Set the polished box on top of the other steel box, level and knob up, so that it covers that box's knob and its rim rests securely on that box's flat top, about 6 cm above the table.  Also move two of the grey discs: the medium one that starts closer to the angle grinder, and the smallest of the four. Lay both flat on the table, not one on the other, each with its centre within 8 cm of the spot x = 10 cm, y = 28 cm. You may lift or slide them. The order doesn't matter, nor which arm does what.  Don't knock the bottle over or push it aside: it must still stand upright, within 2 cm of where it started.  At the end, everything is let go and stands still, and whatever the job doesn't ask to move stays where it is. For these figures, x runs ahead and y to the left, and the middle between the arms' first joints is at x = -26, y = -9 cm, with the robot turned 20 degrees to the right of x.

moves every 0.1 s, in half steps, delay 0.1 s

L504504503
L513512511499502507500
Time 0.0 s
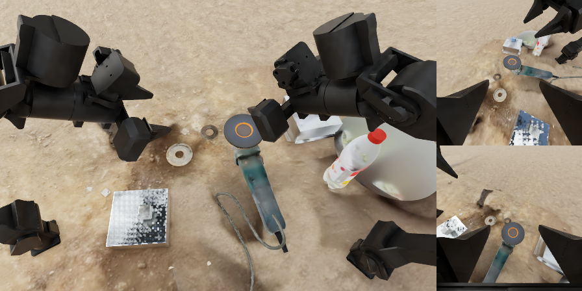C559 R521596335447564556571498570087 L472594324568564536548500412086

L525526525499506514500
L537538539500508521500
L545554548497512524500
L550570557497514527500
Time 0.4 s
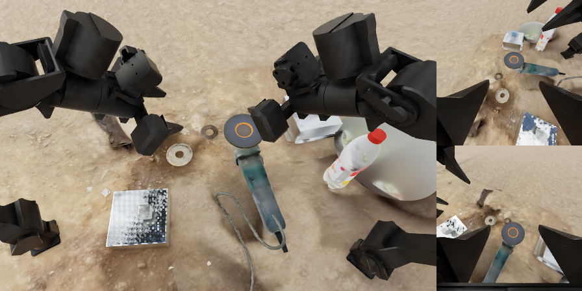C559 R521596335447564556571498570086 L477600329562571533544504410086

L551584563495516528500
L548598567492516532500
L543608570491516530500
L537614566489518526500
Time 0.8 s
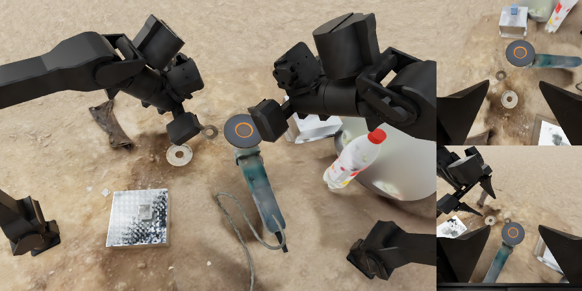C559 R521596335447564556571498570086 L487618342549584523532507406086

L527620561489518525500
L518616554487516521500
L512608546487514518500
L506592536490512515500
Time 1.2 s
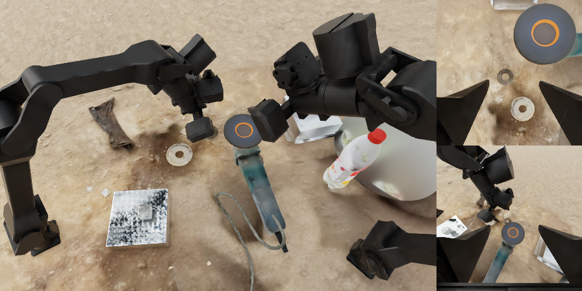C559 R521596335447564556571498570086 L491642353536593510520503402086

L500570525491510509500
L499540514494506506500
L501516506
hold
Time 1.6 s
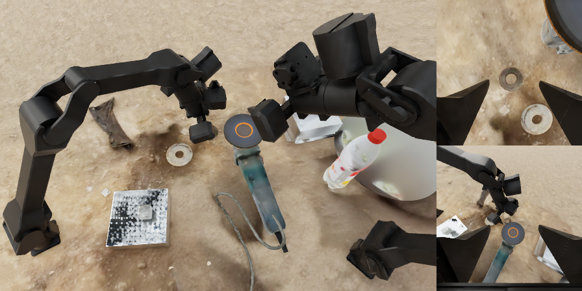C559 R521596335447564556571498570086 L491655357531595502514498401086

hold
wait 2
L501508502502500499495
L502518503500500500495
L503524505500500500494
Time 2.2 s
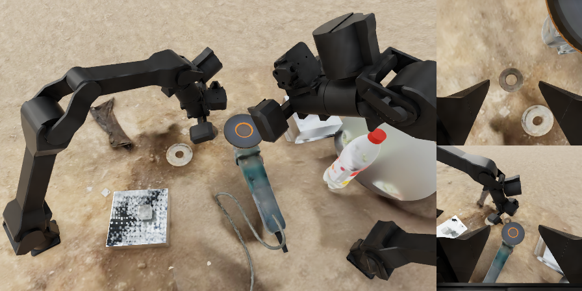C559 R521596335447564556571498570086 L492656358531595503514498401081

L506524506500500500496
L503524505500500500494
L501524502
L500514500
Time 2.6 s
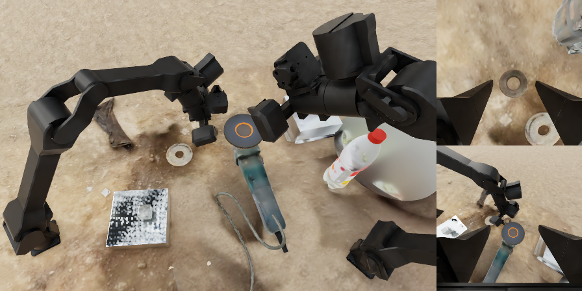C559 R521596335447564556571498570086 L492661358531595503514498401075

L502512499500500500495
L500512500500500500495
L500510500500500500494
L499504498500500500494
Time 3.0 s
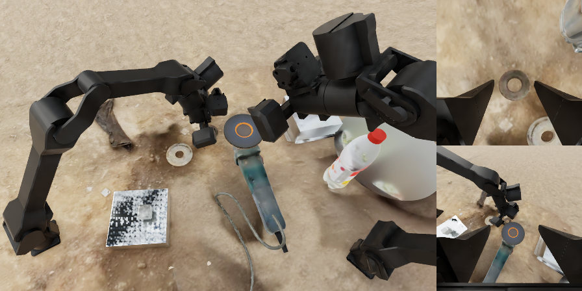C559 R521596335447564556571498570086 L492663359531595503514498401069

L499502498500500500495
L501502497498500501495
L499504498498500501495
hold
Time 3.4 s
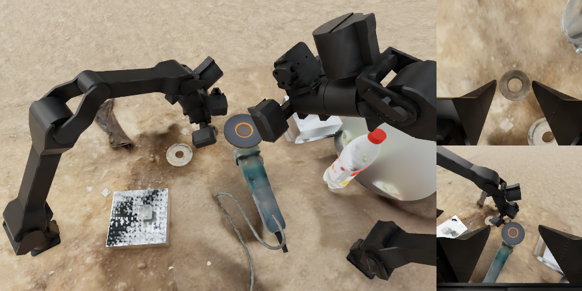C559 R521596335447564556571498570086 L492663359531595503514499401058

hold
hold
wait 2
L498502501500500500495
L500500500500500500495
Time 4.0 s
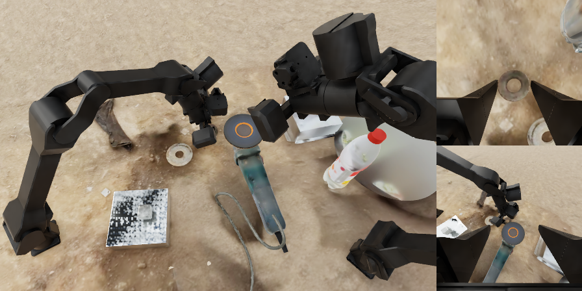C559 R521596335447564556571498570086 L492663359531595503514499401056

L500500500500500500494
L500500500500500500494
L500500500500500500495
L500500500500500500495
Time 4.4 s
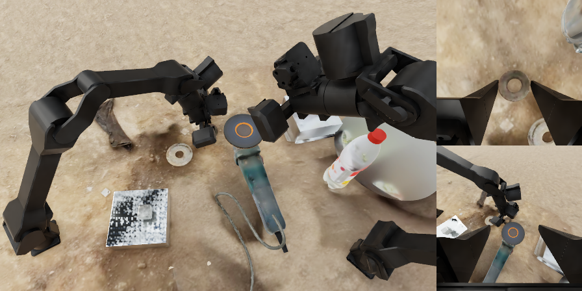C559 R521596335447564556571498570086 L492663359531595503514499401054

L500488500500500500507
L500476500
L503468501
L502468503
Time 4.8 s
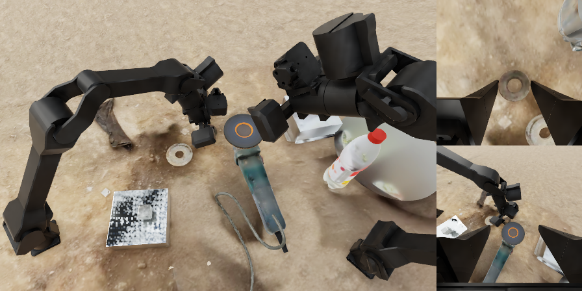C559 R521596335447564556571498570086 L492662358530595502514498401054

L502468503
L502466503
L502470503
L502482503
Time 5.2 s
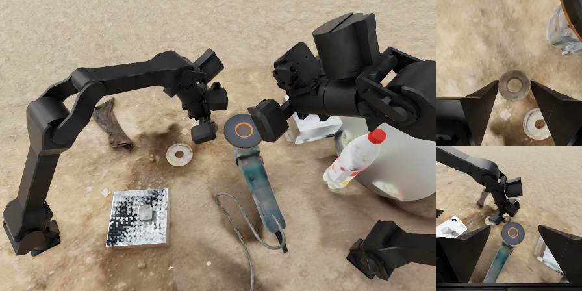C559 R521596335447564556571498570086 L492657358530595502514498401054

L502490503
L502492503
L502494503
L502494503
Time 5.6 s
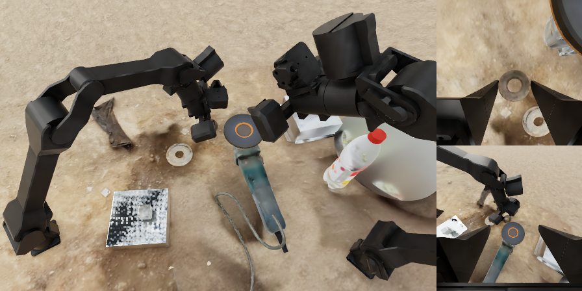C559 R521596335447564556571498570086 L492655358530595502514498401054

L502492503
L501494502
hold
hold
hold
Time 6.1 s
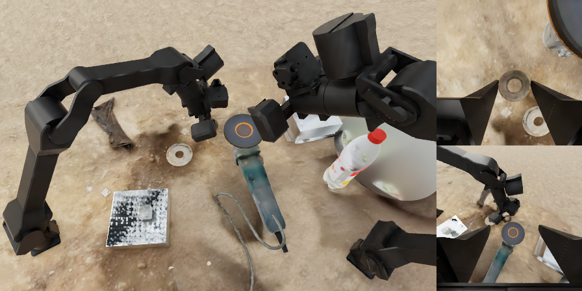C559 R521596335447564556571498570086 L492655359531595503514498401054

hold
L493498504500498500500
L472490516500490500500
L442482528500482500500
L411472538501472502500
L383466540499462503500
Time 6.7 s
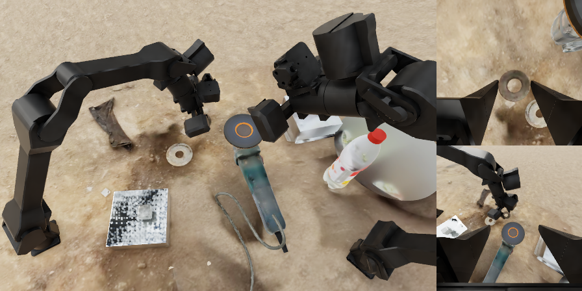C559 R521596335447564556571498570086 L485652362531595505522498402054

L358462537498454501500
L337462528498448501500
L321468512500442500500
L312474495501438502500
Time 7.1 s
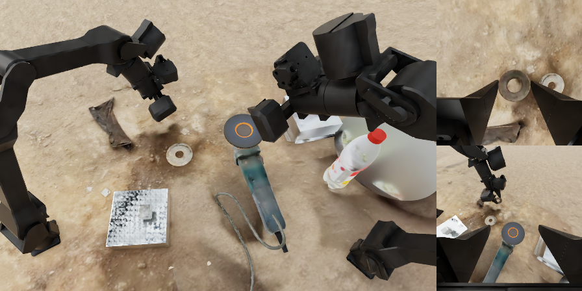C559 R521596335447564556571498570086 L456644369527595514553498415054

L311482472498436501500
L315492451498434501500
L325504432500432500500
L340514417501432502500
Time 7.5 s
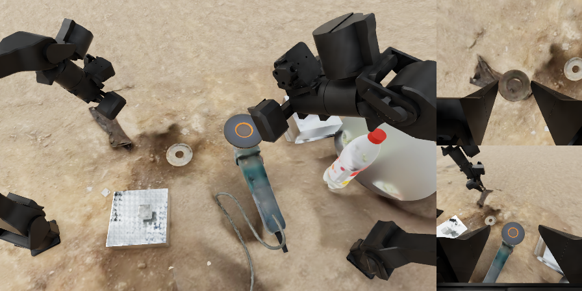C559 R521596335447564556571498570086 L418640362517596524585499447054

L359524407500434500500
L380536399500436500500
L401542399500440500500
L422544404502444499500
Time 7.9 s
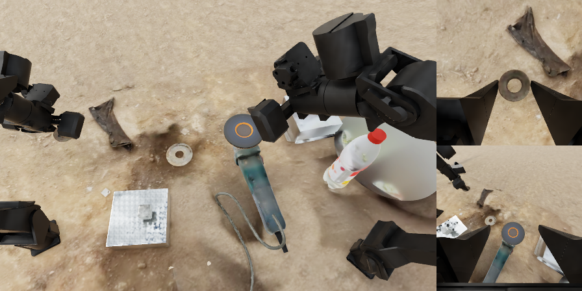C559 R521596335447564556571498570086 L392645344503595530599500490054

L439546415503450501500
L454544425501458502500
L467538441500466500500
L478528457500474500500
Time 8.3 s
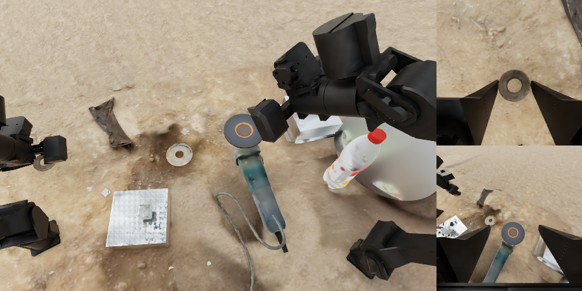C559 R521596335447564556571498570086 L380653327492595530597500523054

L488518475500486500500
L495508491
hold
hold
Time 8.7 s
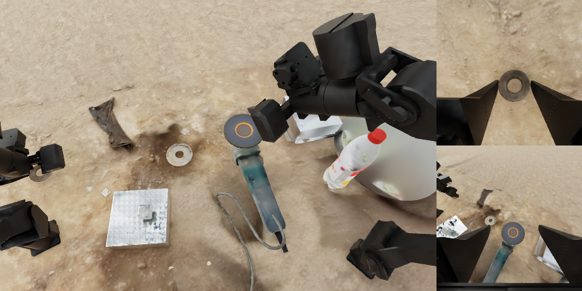C559 R521596335447564556571498570086 L378656323490595530595501531054

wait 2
L500508500500500500490
L502518499
L502516499
L500512500500500500493
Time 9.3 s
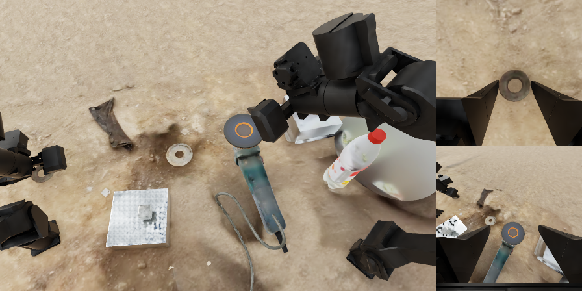C559 R521596335447564556571498570086 L378658323490595530595501531052

L500514500500500500493
L500510500500500500493
L500504500
L500500500500500500518
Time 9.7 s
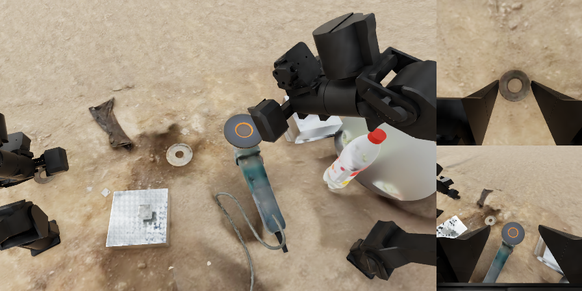C559 R521596335447564556571498570086 L378660323490595530595501531052

L500500500500500500518
L500500500500500500512
hold
hold
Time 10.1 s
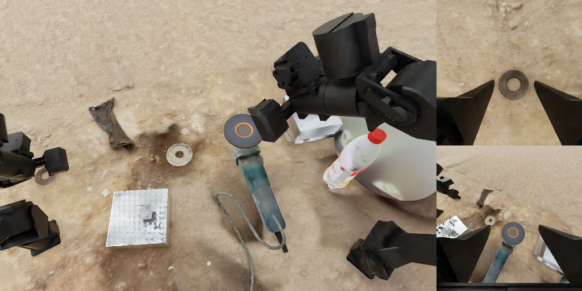C559 R521596335447564556571498570086 L378660323490595530595501531068

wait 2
L500488500500500500511
L500476500500500500511
L500468500500500500505
L500482500
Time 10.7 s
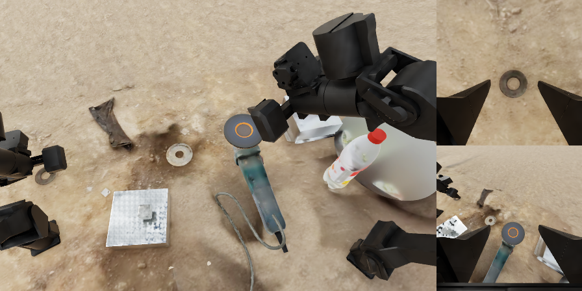C559 R521596335447564556571498570086 L378657323490595530595501531080

L500482500500500500507
L500476500500500500506
L500482500
L500494500
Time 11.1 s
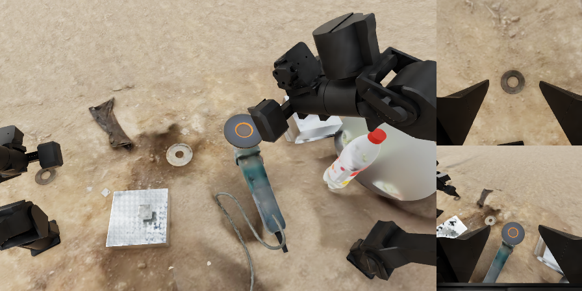C559 R521596335447564556571498570086 L378653323490595530595501531086

hold
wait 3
L504498503
L511490512499508498500
L523482526495518498500
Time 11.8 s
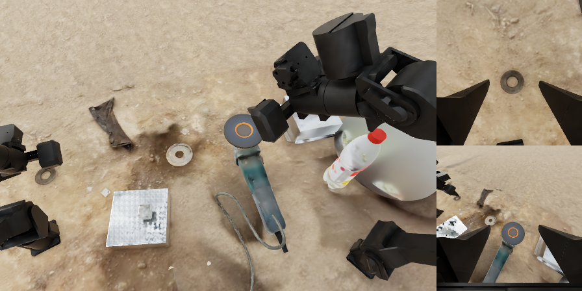C559 R521596335447564556571498570086 L378652323490595530595500530085

L538474543492528498500
L553472555490534499500
L569470562489542497500
L588472568487548501500
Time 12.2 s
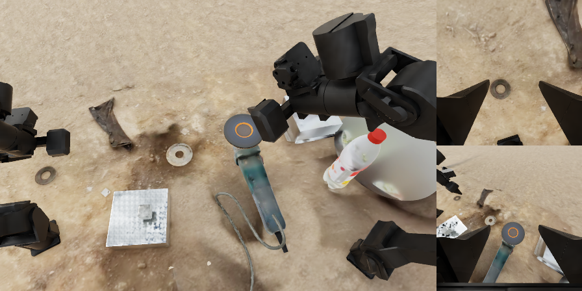C559 R521596335447564556571498570086 L387647332497597526599500510085

L607476569485550502500
L629484563485554502500
L645494552486554503500
L660506537485556506500
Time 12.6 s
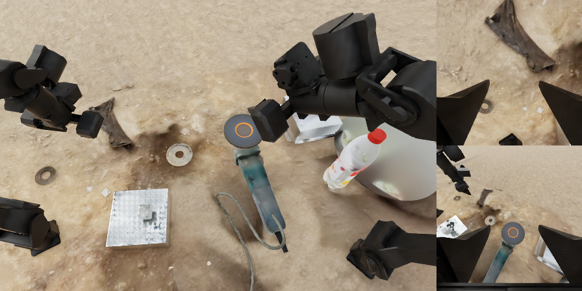C559 R521596335447564556571498570086 L409643346504599515597500475085

L665516518486554508500
L666522499488552507500
L660530480488548507500
L647534464490544508500
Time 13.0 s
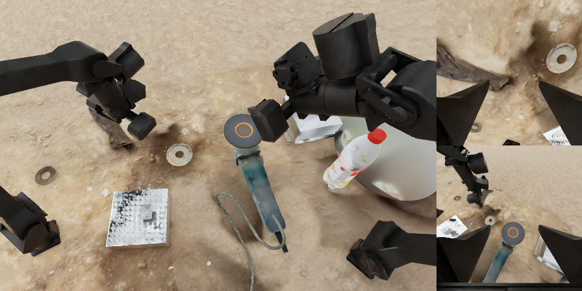C559 R521596335447564556571498570086 L442647348503600505581500441085

L626536455491538509500
L603532454493532508500
L574524461496524505500
L542516477497512502500
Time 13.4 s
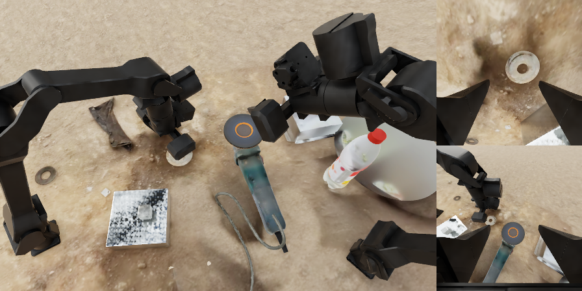C559 R521596335447564556571498570086 L465654340498600499563500422085

L517508490
hold
hold
hold
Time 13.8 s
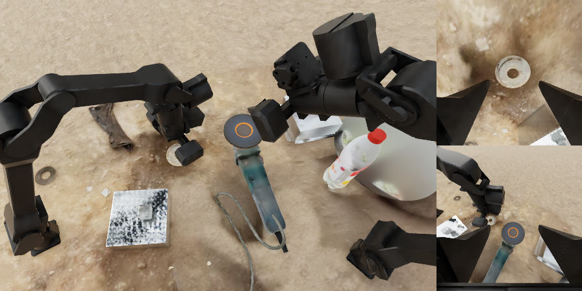C559 R521596335447564556571498570086 L469655338497600498560500420085

hold
L499510503
L502520503
L504526503
L505526504
L501524502
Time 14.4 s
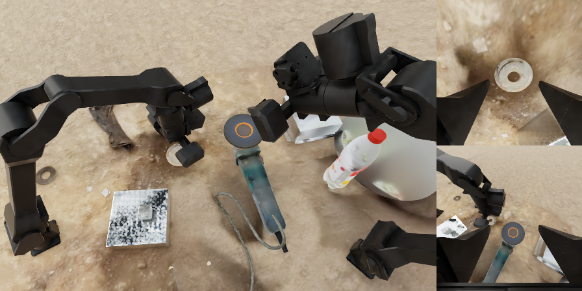C559 R521596335447564556571498570086 L469659339497600498560500420085

L498524501
L500520500
L500518500
L500510500500502500495
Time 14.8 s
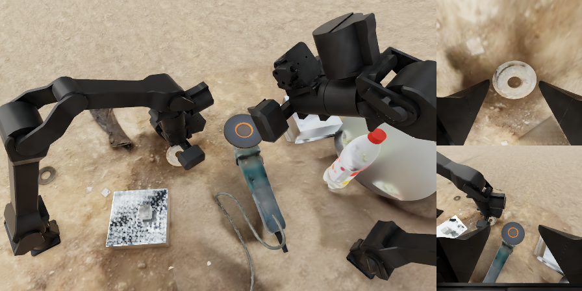C559 R521596335447564556571498570086 L470663339497600498560500420085

L499504498500502500495
L499502498500500500494
L500496500
hold
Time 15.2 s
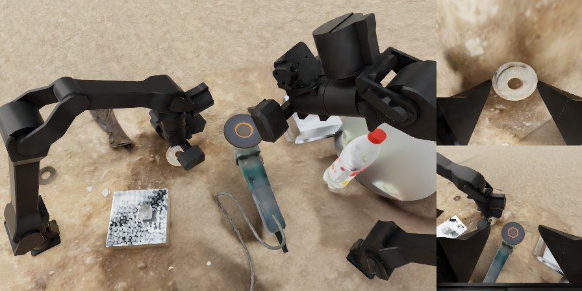C559 R521596335447564556571498570086 L470664339497600498560500420078

hold
hold
L499500498500500500495
L499500498501500502495
L499500498500500500494
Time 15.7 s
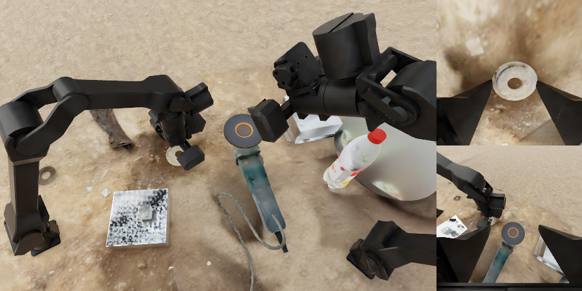C559 R521596335447564556571498570086 L469664339497600498560500420074

L500500500500500500494
L500500500500500500495
L501498502502500499494
L500500500500500500507
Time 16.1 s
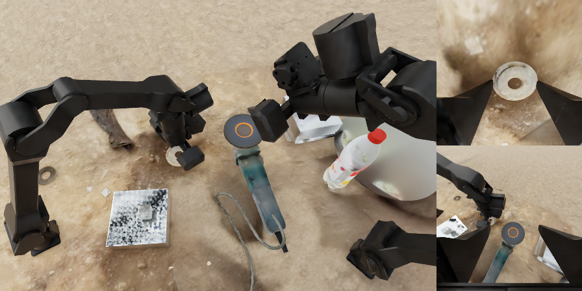C559 R521596335447564556571498570086 L469664339497600498560500420072

hold
L500486500
L500476500
L500472500
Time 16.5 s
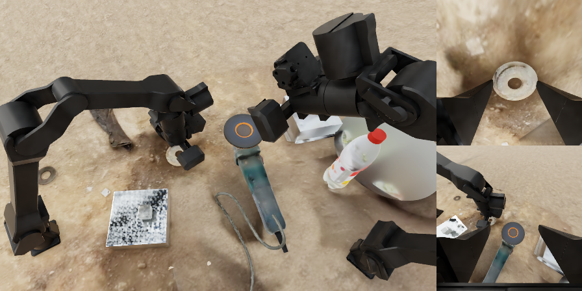C559 R521596335447564556571498570086 L469662339497600498560500420072

L500472500
L503470501
L500468500
L500468500
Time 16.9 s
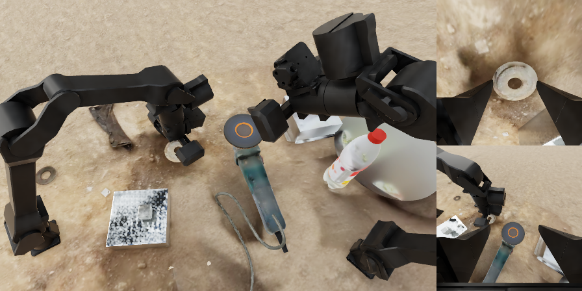C559 R521596335447564556571498570086 L470657339497600498560500420072

L500480500
L500484500
L500478500
L500484500
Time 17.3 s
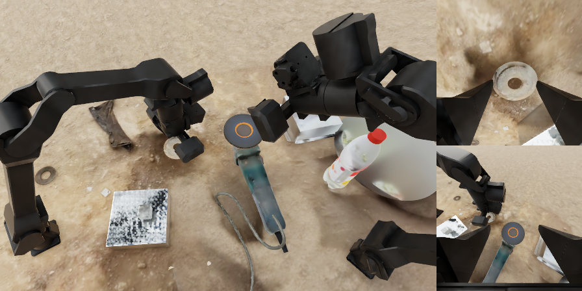C559 R521596335447564556571498570086 L470652339497600498560500420072

L500492500
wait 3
L494500506500498500500
L476500518500492500500
L449498535500482500500
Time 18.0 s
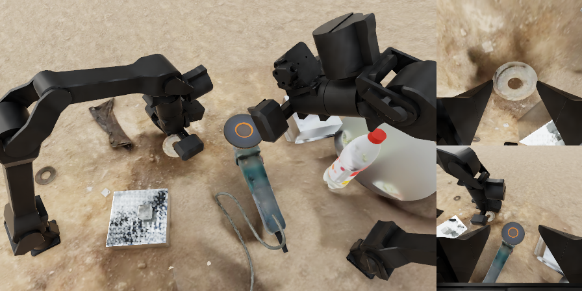C559 R521596335447564556571498570086 L469651340497600498561500421072

L423498552500472500500
L400498562500464500500
L377498563500460500500
L356500557500454500500
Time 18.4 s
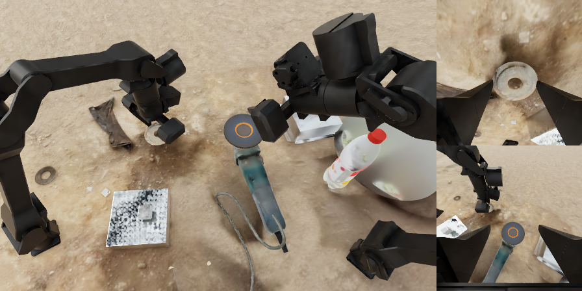C559 R521596335447564556571498570086 L452650350498600497576500435072

L343500546500450500500
L335500532500446500500
L332502515500446500500
L333504496500444500500
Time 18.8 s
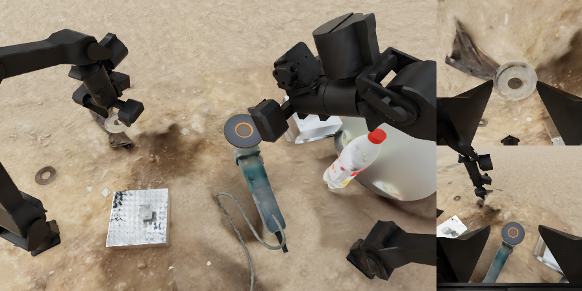C559 R521596335447564556571498570086 L421650359499600497594500465072

L342506478500446500500
L355508466500448500500
L372510454500452500500
L392508450500456500500
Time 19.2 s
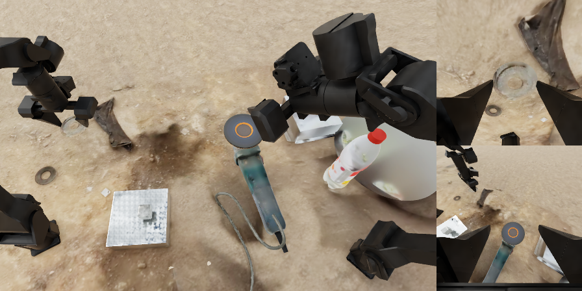C559 R521596335447564556571498570086 L391651354500600497600500502072

L411508451500462500500
L432506455500470500500
L450506464500476500500
L472504479500486500500
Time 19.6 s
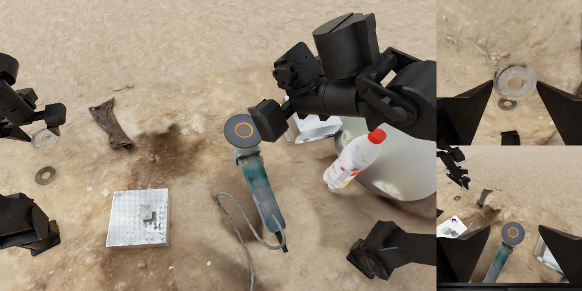C559 R521596335447564556571498570086 L374652345501600497596500526072

L491502491
hold
hold
hold
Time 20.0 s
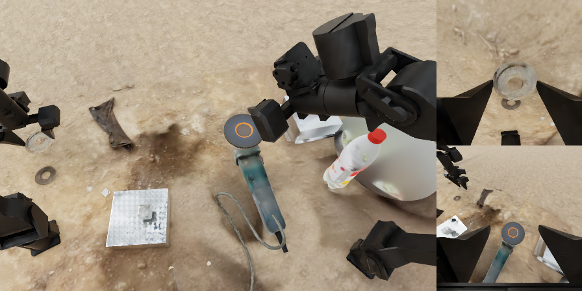C559 R521596335447564556571498570086 L372653343501600497595500530072

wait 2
L500510500500500500490
L499520498
L500524500500500500504
L500524500
L500522500
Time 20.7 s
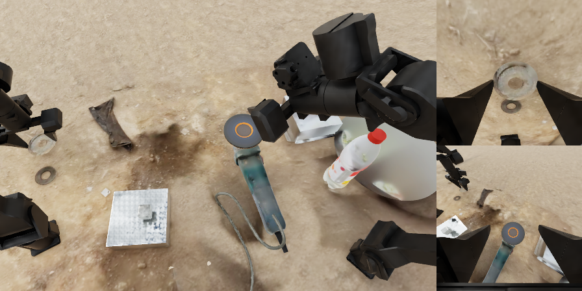C559 R521596335447564556571498570086 L372656343501600497595500530071

L502520499
L502516499
L500516500
L500508500
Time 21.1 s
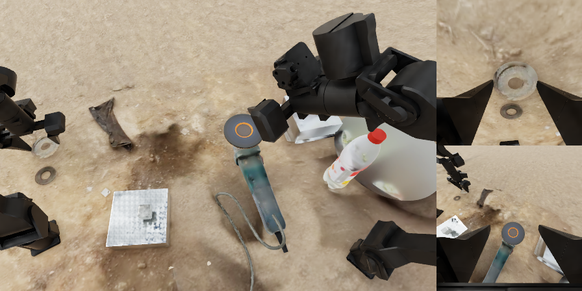C559 R521596335447564556571498570086 L372660343501600497595500530071

hold
L500500500500500500515
L500500500500500500515
L500500500500500500510
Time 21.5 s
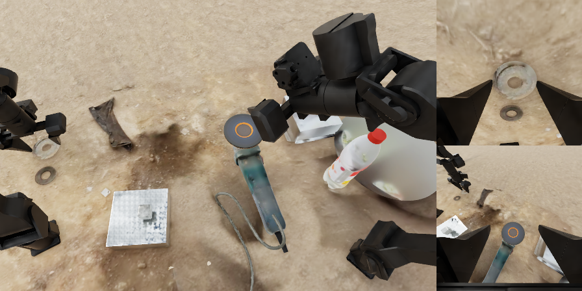C559 R521596335447564556571498570086 L372660343501600497595500530082

hold
hold
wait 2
L500488500
L500476500
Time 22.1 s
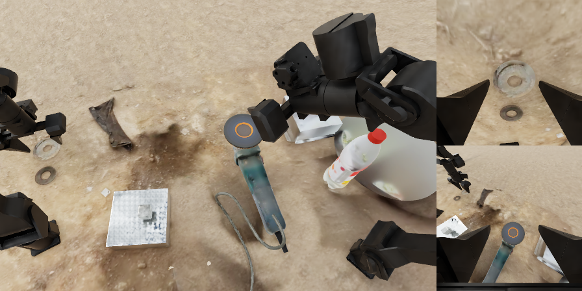C559 R521596335447564556571498570086 L372660343501600497595500530085

L501472502
L501474502
L500472500
L500468500
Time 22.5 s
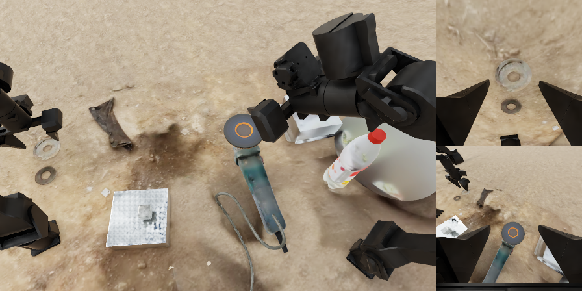C559 R521596335447564556571498570086 L372655343501600497595500530085

L498470501
L498474501
L500474500
L500484500
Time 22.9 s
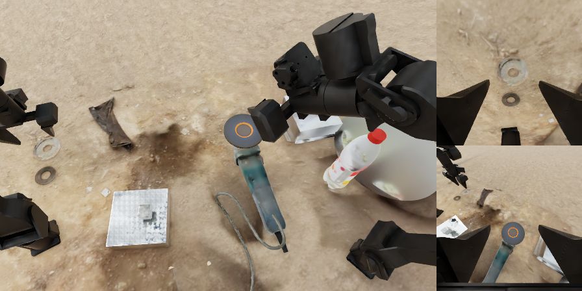C559 R521596335447564556571498570086 L372649343501600497595500530085

L500494500
hold
hold
R479506496499494498500
R427526483498476497500
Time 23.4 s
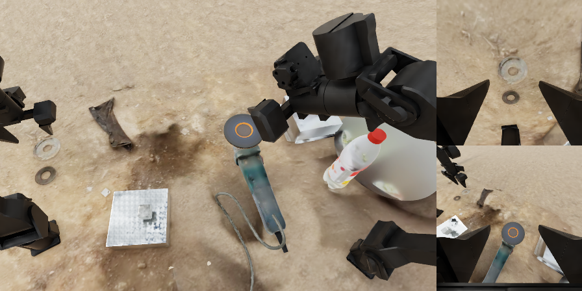C559 R520596335447565555571498570086 L372648343501600497595500530085

R361552456496452493500
R313580418493434492500
R295602378492424490500
R305616345494420490500
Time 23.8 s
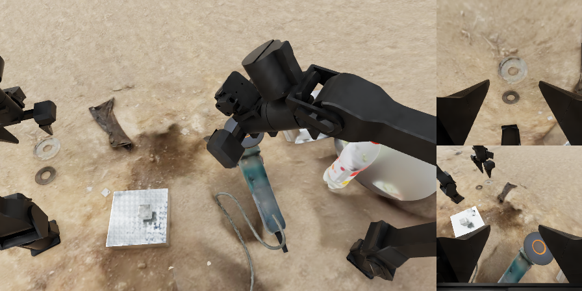C559 R492609323435569532543498590086 L372648343501600497595500530085

R338616331495426491500
R383600347497442495500
R434562397498464497500
R474524457500484500500
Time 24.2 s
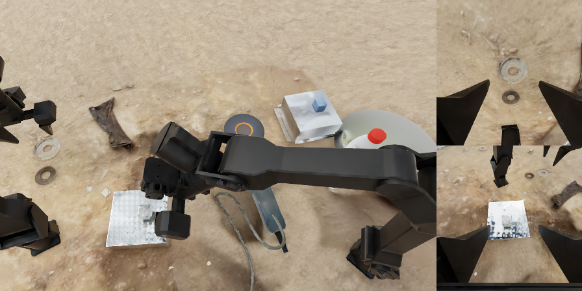C559 R463631293432574497498501600086 L372648343501600497595500530085

R494502494
R500498504
hold
hold
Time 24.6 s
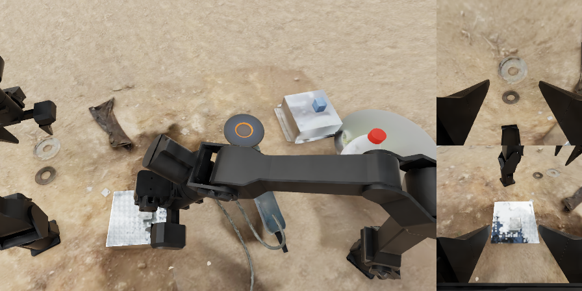C559 R461633290433574495494501600086 L372648343501600497595500530085

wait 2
R492508502500500500487
R486514503500500500487
R484516504
R487516501500498500493
R489516501500498500486
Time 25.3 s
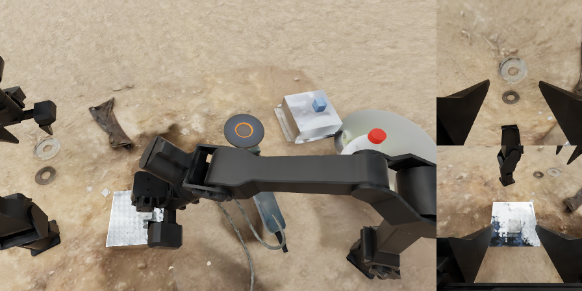C559 R459635291433574495493501600069 L372648343501600497595500530085

R489516501
R489514501
R493508499
R496508500500498500493
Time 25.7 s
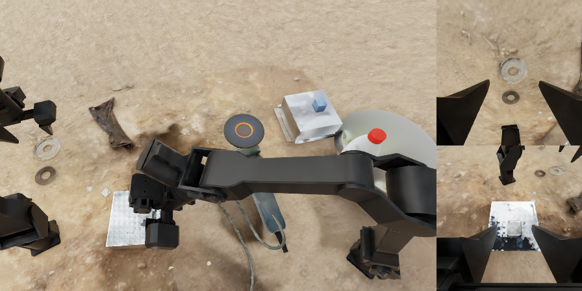C559 R457638291433574494493501600062 L372648343501600497595500530085

R496508500500498500493
R496512500
R496512500
R496510500
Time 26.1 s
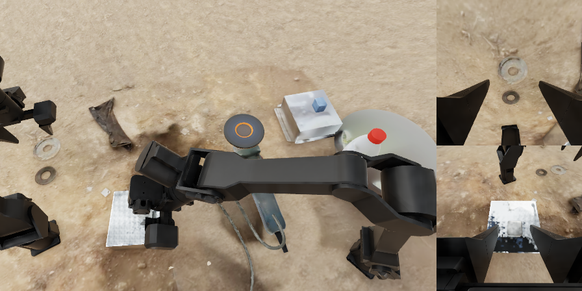C559 R456640291433574494492501600056 L372648343501600497595500530085

R497510499
R499510498
R499508498
R498508501500502500494
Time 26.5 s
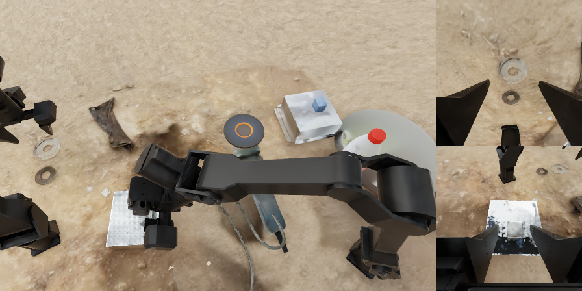C559 R456641291433574494492501600056 L372648343501600497595500530085

R497510499500500500494
R497512499
R497512499
R497510499
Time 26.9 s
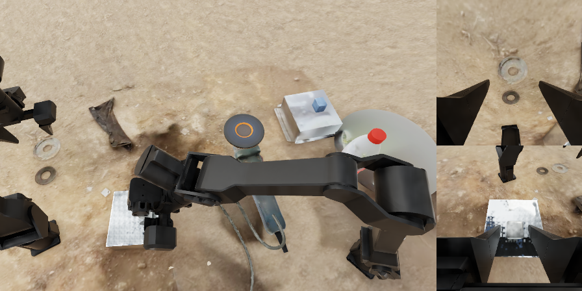C559 R455643291432574494492501600049 L372648343501600497595500530085

R497510499
R499508498
R501506497
hold
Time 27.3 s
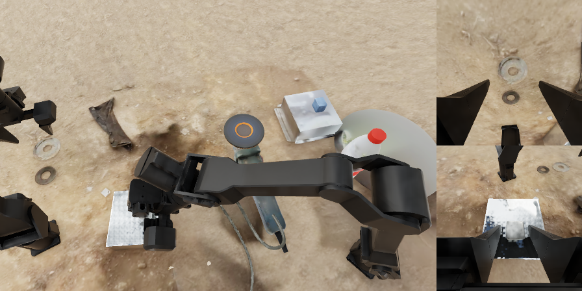C559 R455644291432574494492501600049 L372648343501600497595500530085

hold
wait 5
R499500503500502500460
R499498503500502500460
R500498500500500500464
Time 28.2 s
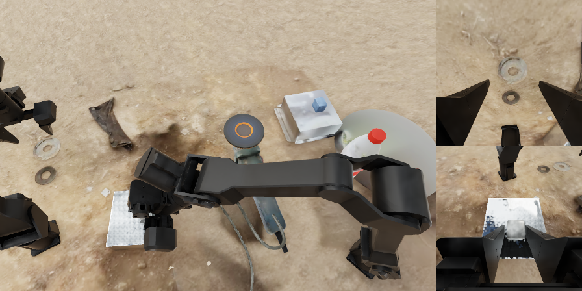C559 R455645291433574494492501600029 L372648343501600497595500530085

R500498500500500500477
R498500501500500500477
R499500498500500500477
R501490502
R500476500
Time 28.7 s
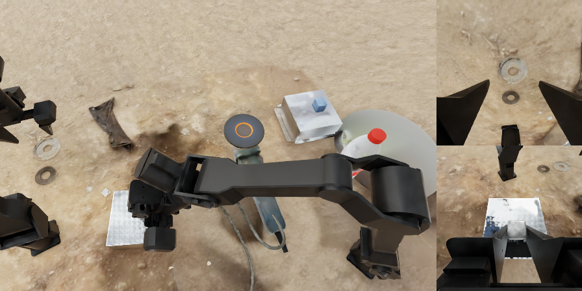C559 R455645291433574494492501600023 L372648343501600497595500530085

R499466498
R497466499
R498464501
R498464501
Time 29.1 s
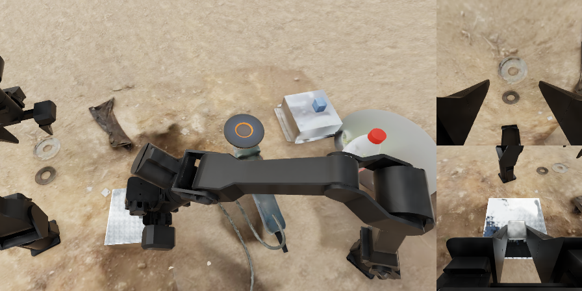C559 R455641291434575494492501600023 L372648343501600497595500530085

R497460499
R497460499
R497460499
R498462501
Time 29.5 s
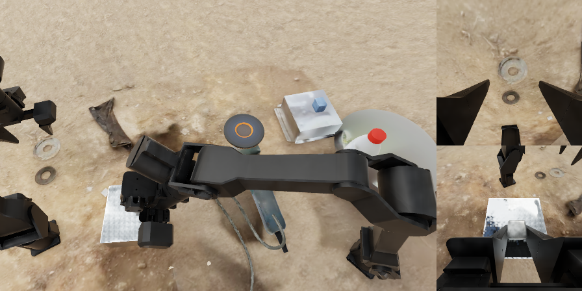C559 R455635291434575494492501600023 L372648343501600497595500530085

R497468499
R497468499
R499464498
R498462501
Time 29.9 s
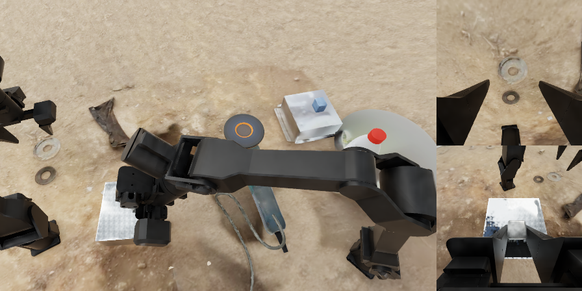C559 R455630291434575494492501600023 L372648343501600497595500530085

R498460501
R498462501
R499466498
R499466498
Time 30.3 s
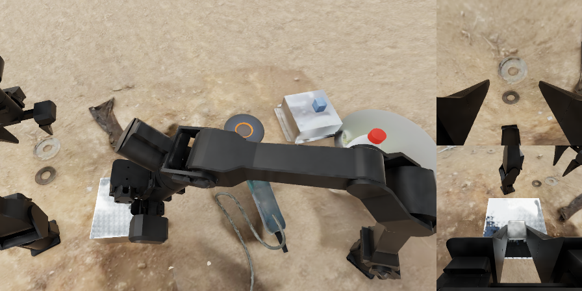C559 R455624291434575494492501600023 L372648343501600497595500530085

R498464501
R498468501
R498480501
R499490498
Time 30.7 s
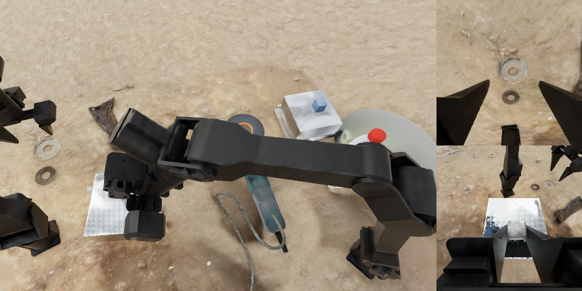C559 R454619291434575494492501600023 L372648343501600497595500530085

R499494498
R500494500
R500494500
R498494501
R500494500
R499496498
hold
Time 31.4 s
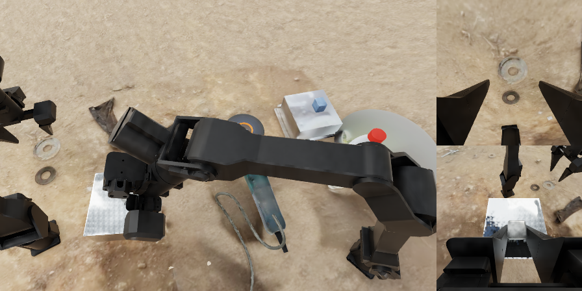C559 R454618291434574494492501600023 L372648343501600497595500530085

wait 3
R506500515499506498490
R523498558499522498490
R551500613498542497490
R584502664499564494490
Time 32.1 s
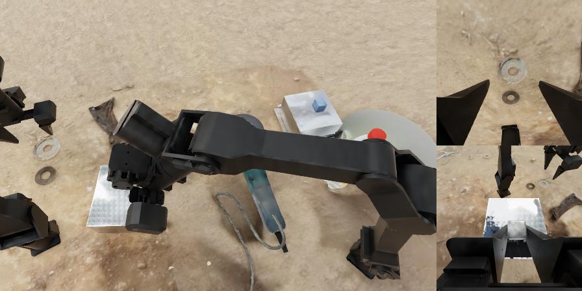C559 R457618298434575499501502600023 L372648343501600497595500530085

R622502695498582492490
R661500704497594495490
R699502698497602495490
R730500679498606497490
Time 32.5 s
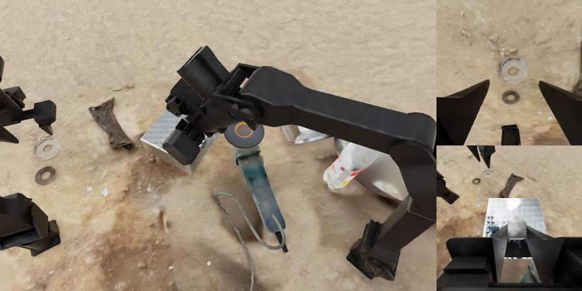C559 R484617336447578535556501583023 L372648343501600497595500530085

R749502648502608499490
R754504611504606500490
R744504573504598500490
R722498542505586502490
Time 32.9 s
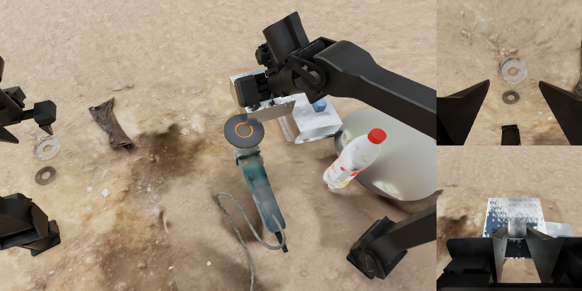C559 R533616363486577563597498524023 L372648343501600497595500530085

R684500515504572500490
R637502500504554500490
R579502495503532498490
R532504496502514499490
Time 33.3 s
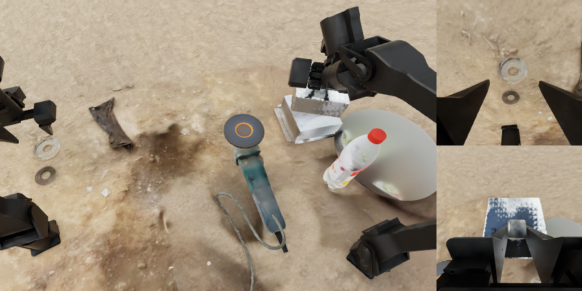C559 R566616366516574565598498478023 L372648343501600497595500530085

R506502499
hold
hold
hold
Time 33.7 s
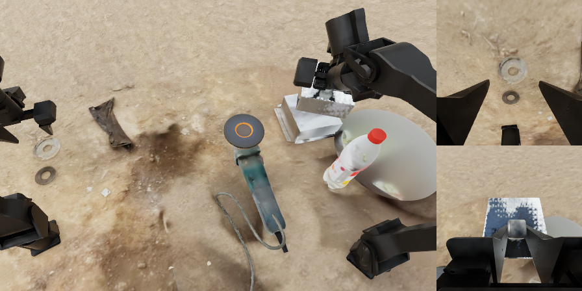C559 R568616366519573565597497475023 L372648343501600497595500530085

R499512503
R497524502
R498518501
R498520501
R499522503
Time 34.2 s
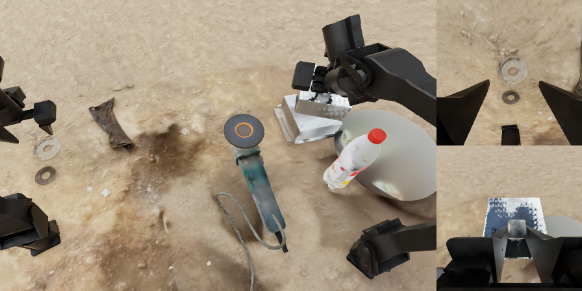C559 R568619366519573565597497475023 L372648343501600497595500530085

R499520503
R499518503
R499518503
R498520501
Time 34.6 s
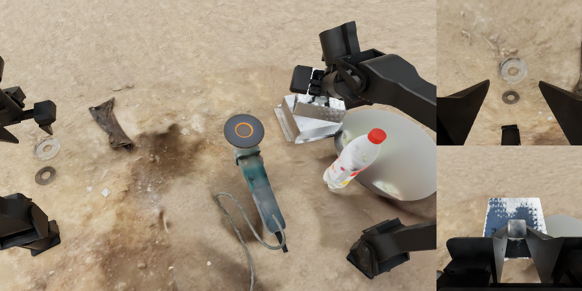C559 R567622367519573565597497475023 L372648343501600497595500530085

R500514500
R500512500
R500514500
R501514502
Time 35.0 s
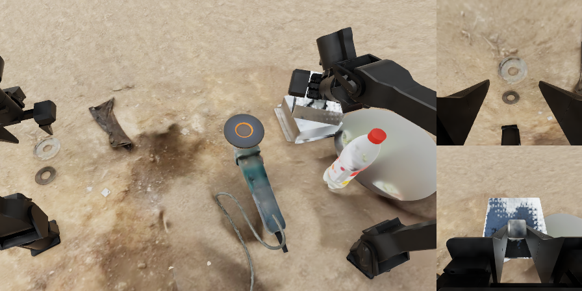C559 R567625367519573565597497475023 L372648343501600497595500530085

R500512500
R500512500
R500508500
R503508501
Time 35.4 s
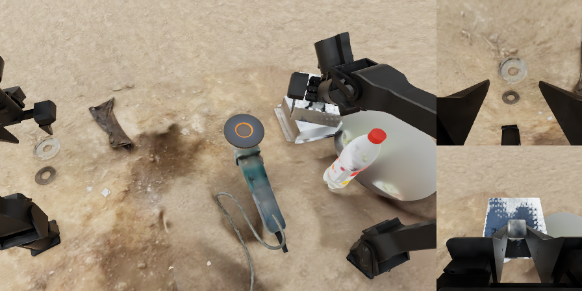C559 R567627367519573565597497475023 L372648343501600497595500530085

R502510499
R500512500
R500512500
R502512499
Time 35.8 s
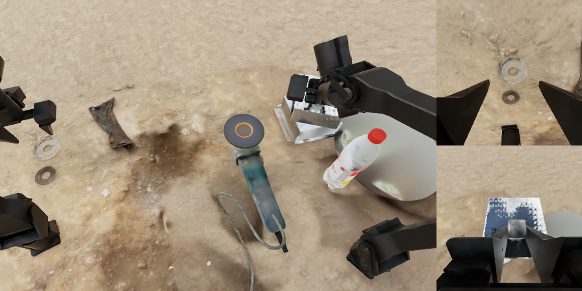C559 R567629367519573565597497475023 L372648343501600497595500530085

R502510499
R502510499
R500510500
R500508500
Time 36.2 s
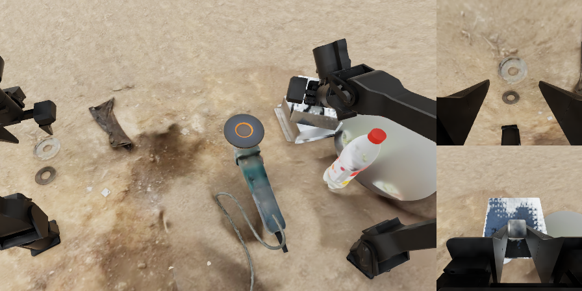C559 R567630367519573566597498475023 L372648343501600497595500530085

R500506500
R500504500
R502504499
hold
R500504500
R500504500
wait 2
R499502498498500501533
R499502498497500499533
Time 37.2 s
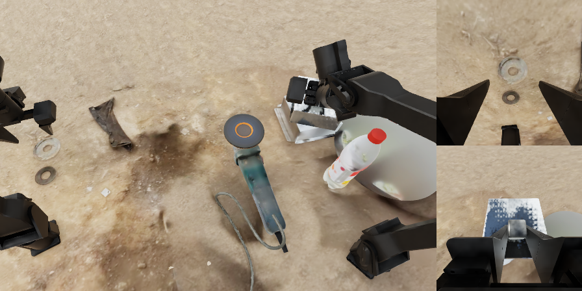C559 R567631367519573566597498475024 L372648343501600497595500530085

R500500500500500500530
R500498500500500500509
hold
hold
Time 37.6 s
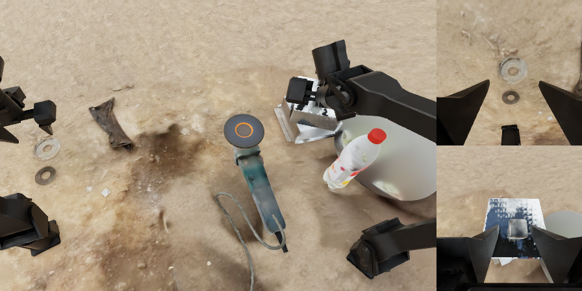C559 R567631367519573565597497475056 L372648343501600497595500530085

hold
hold
R500488500500500500510
R500476500500500500510
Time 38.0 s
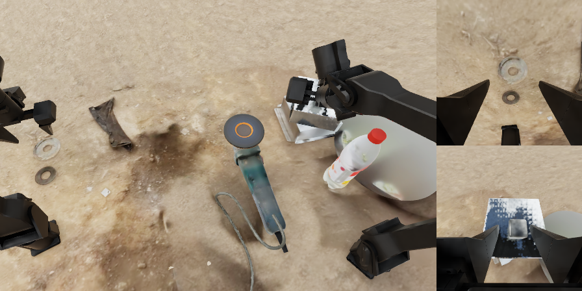C559 R567631367519573565597497475058 L372648343501600497595500530085

R500470500500500500505
R500478500
R500478500502500499514
R500476500500500500515
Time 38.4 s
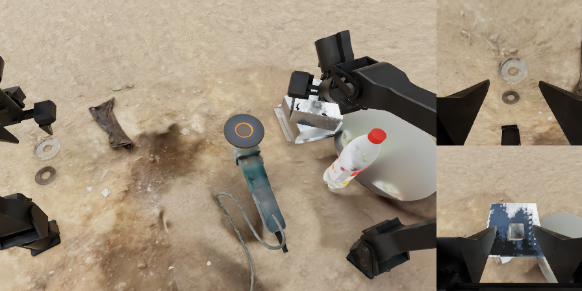C559 R567626367519573565597497475068 L372648343501600497595500530085

R500468500500500500507
R500468500
R500474500
R500474500500500500506
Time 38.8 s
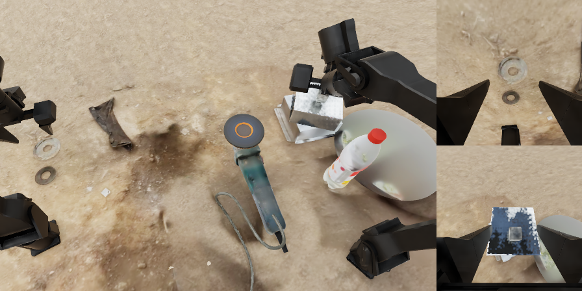C559 R567620367519573565597497475080 L372648343501600497595500530085

R500472500500500500506
R500480500
R502494499
hold
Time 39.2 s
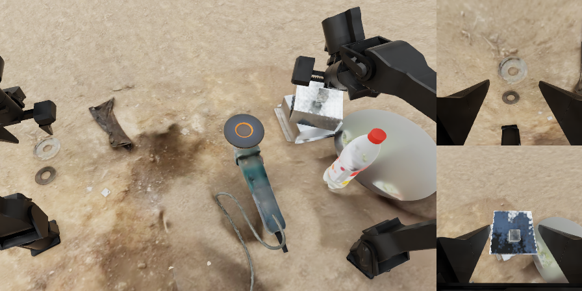C559 R567616368519573565597497475086 L372648343501600497595500530085

hold
hold
hold
hold
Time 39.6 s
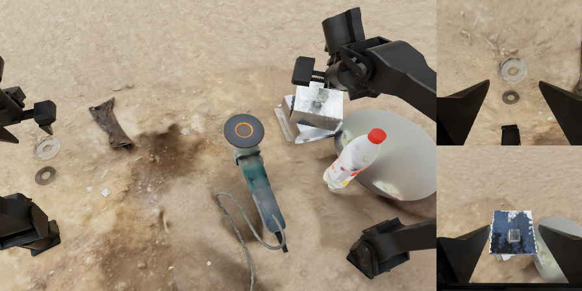C559 R567616368519573565597497475086 L372648343501600497595500530085

hold
hold
hold
hold
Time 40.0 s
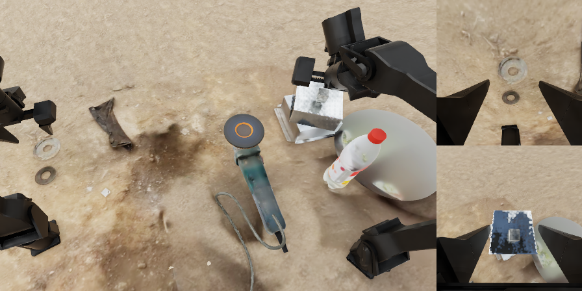C559 R567616367519573565597497475086 L372648343501600497595500530085

hold
hold
hold
hold
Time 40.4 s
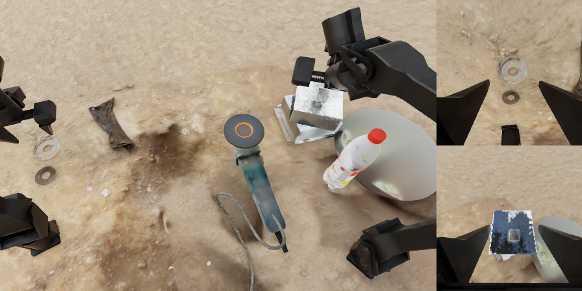C559 R567616367519573565597497475086 L372648343501600497595500530085

done
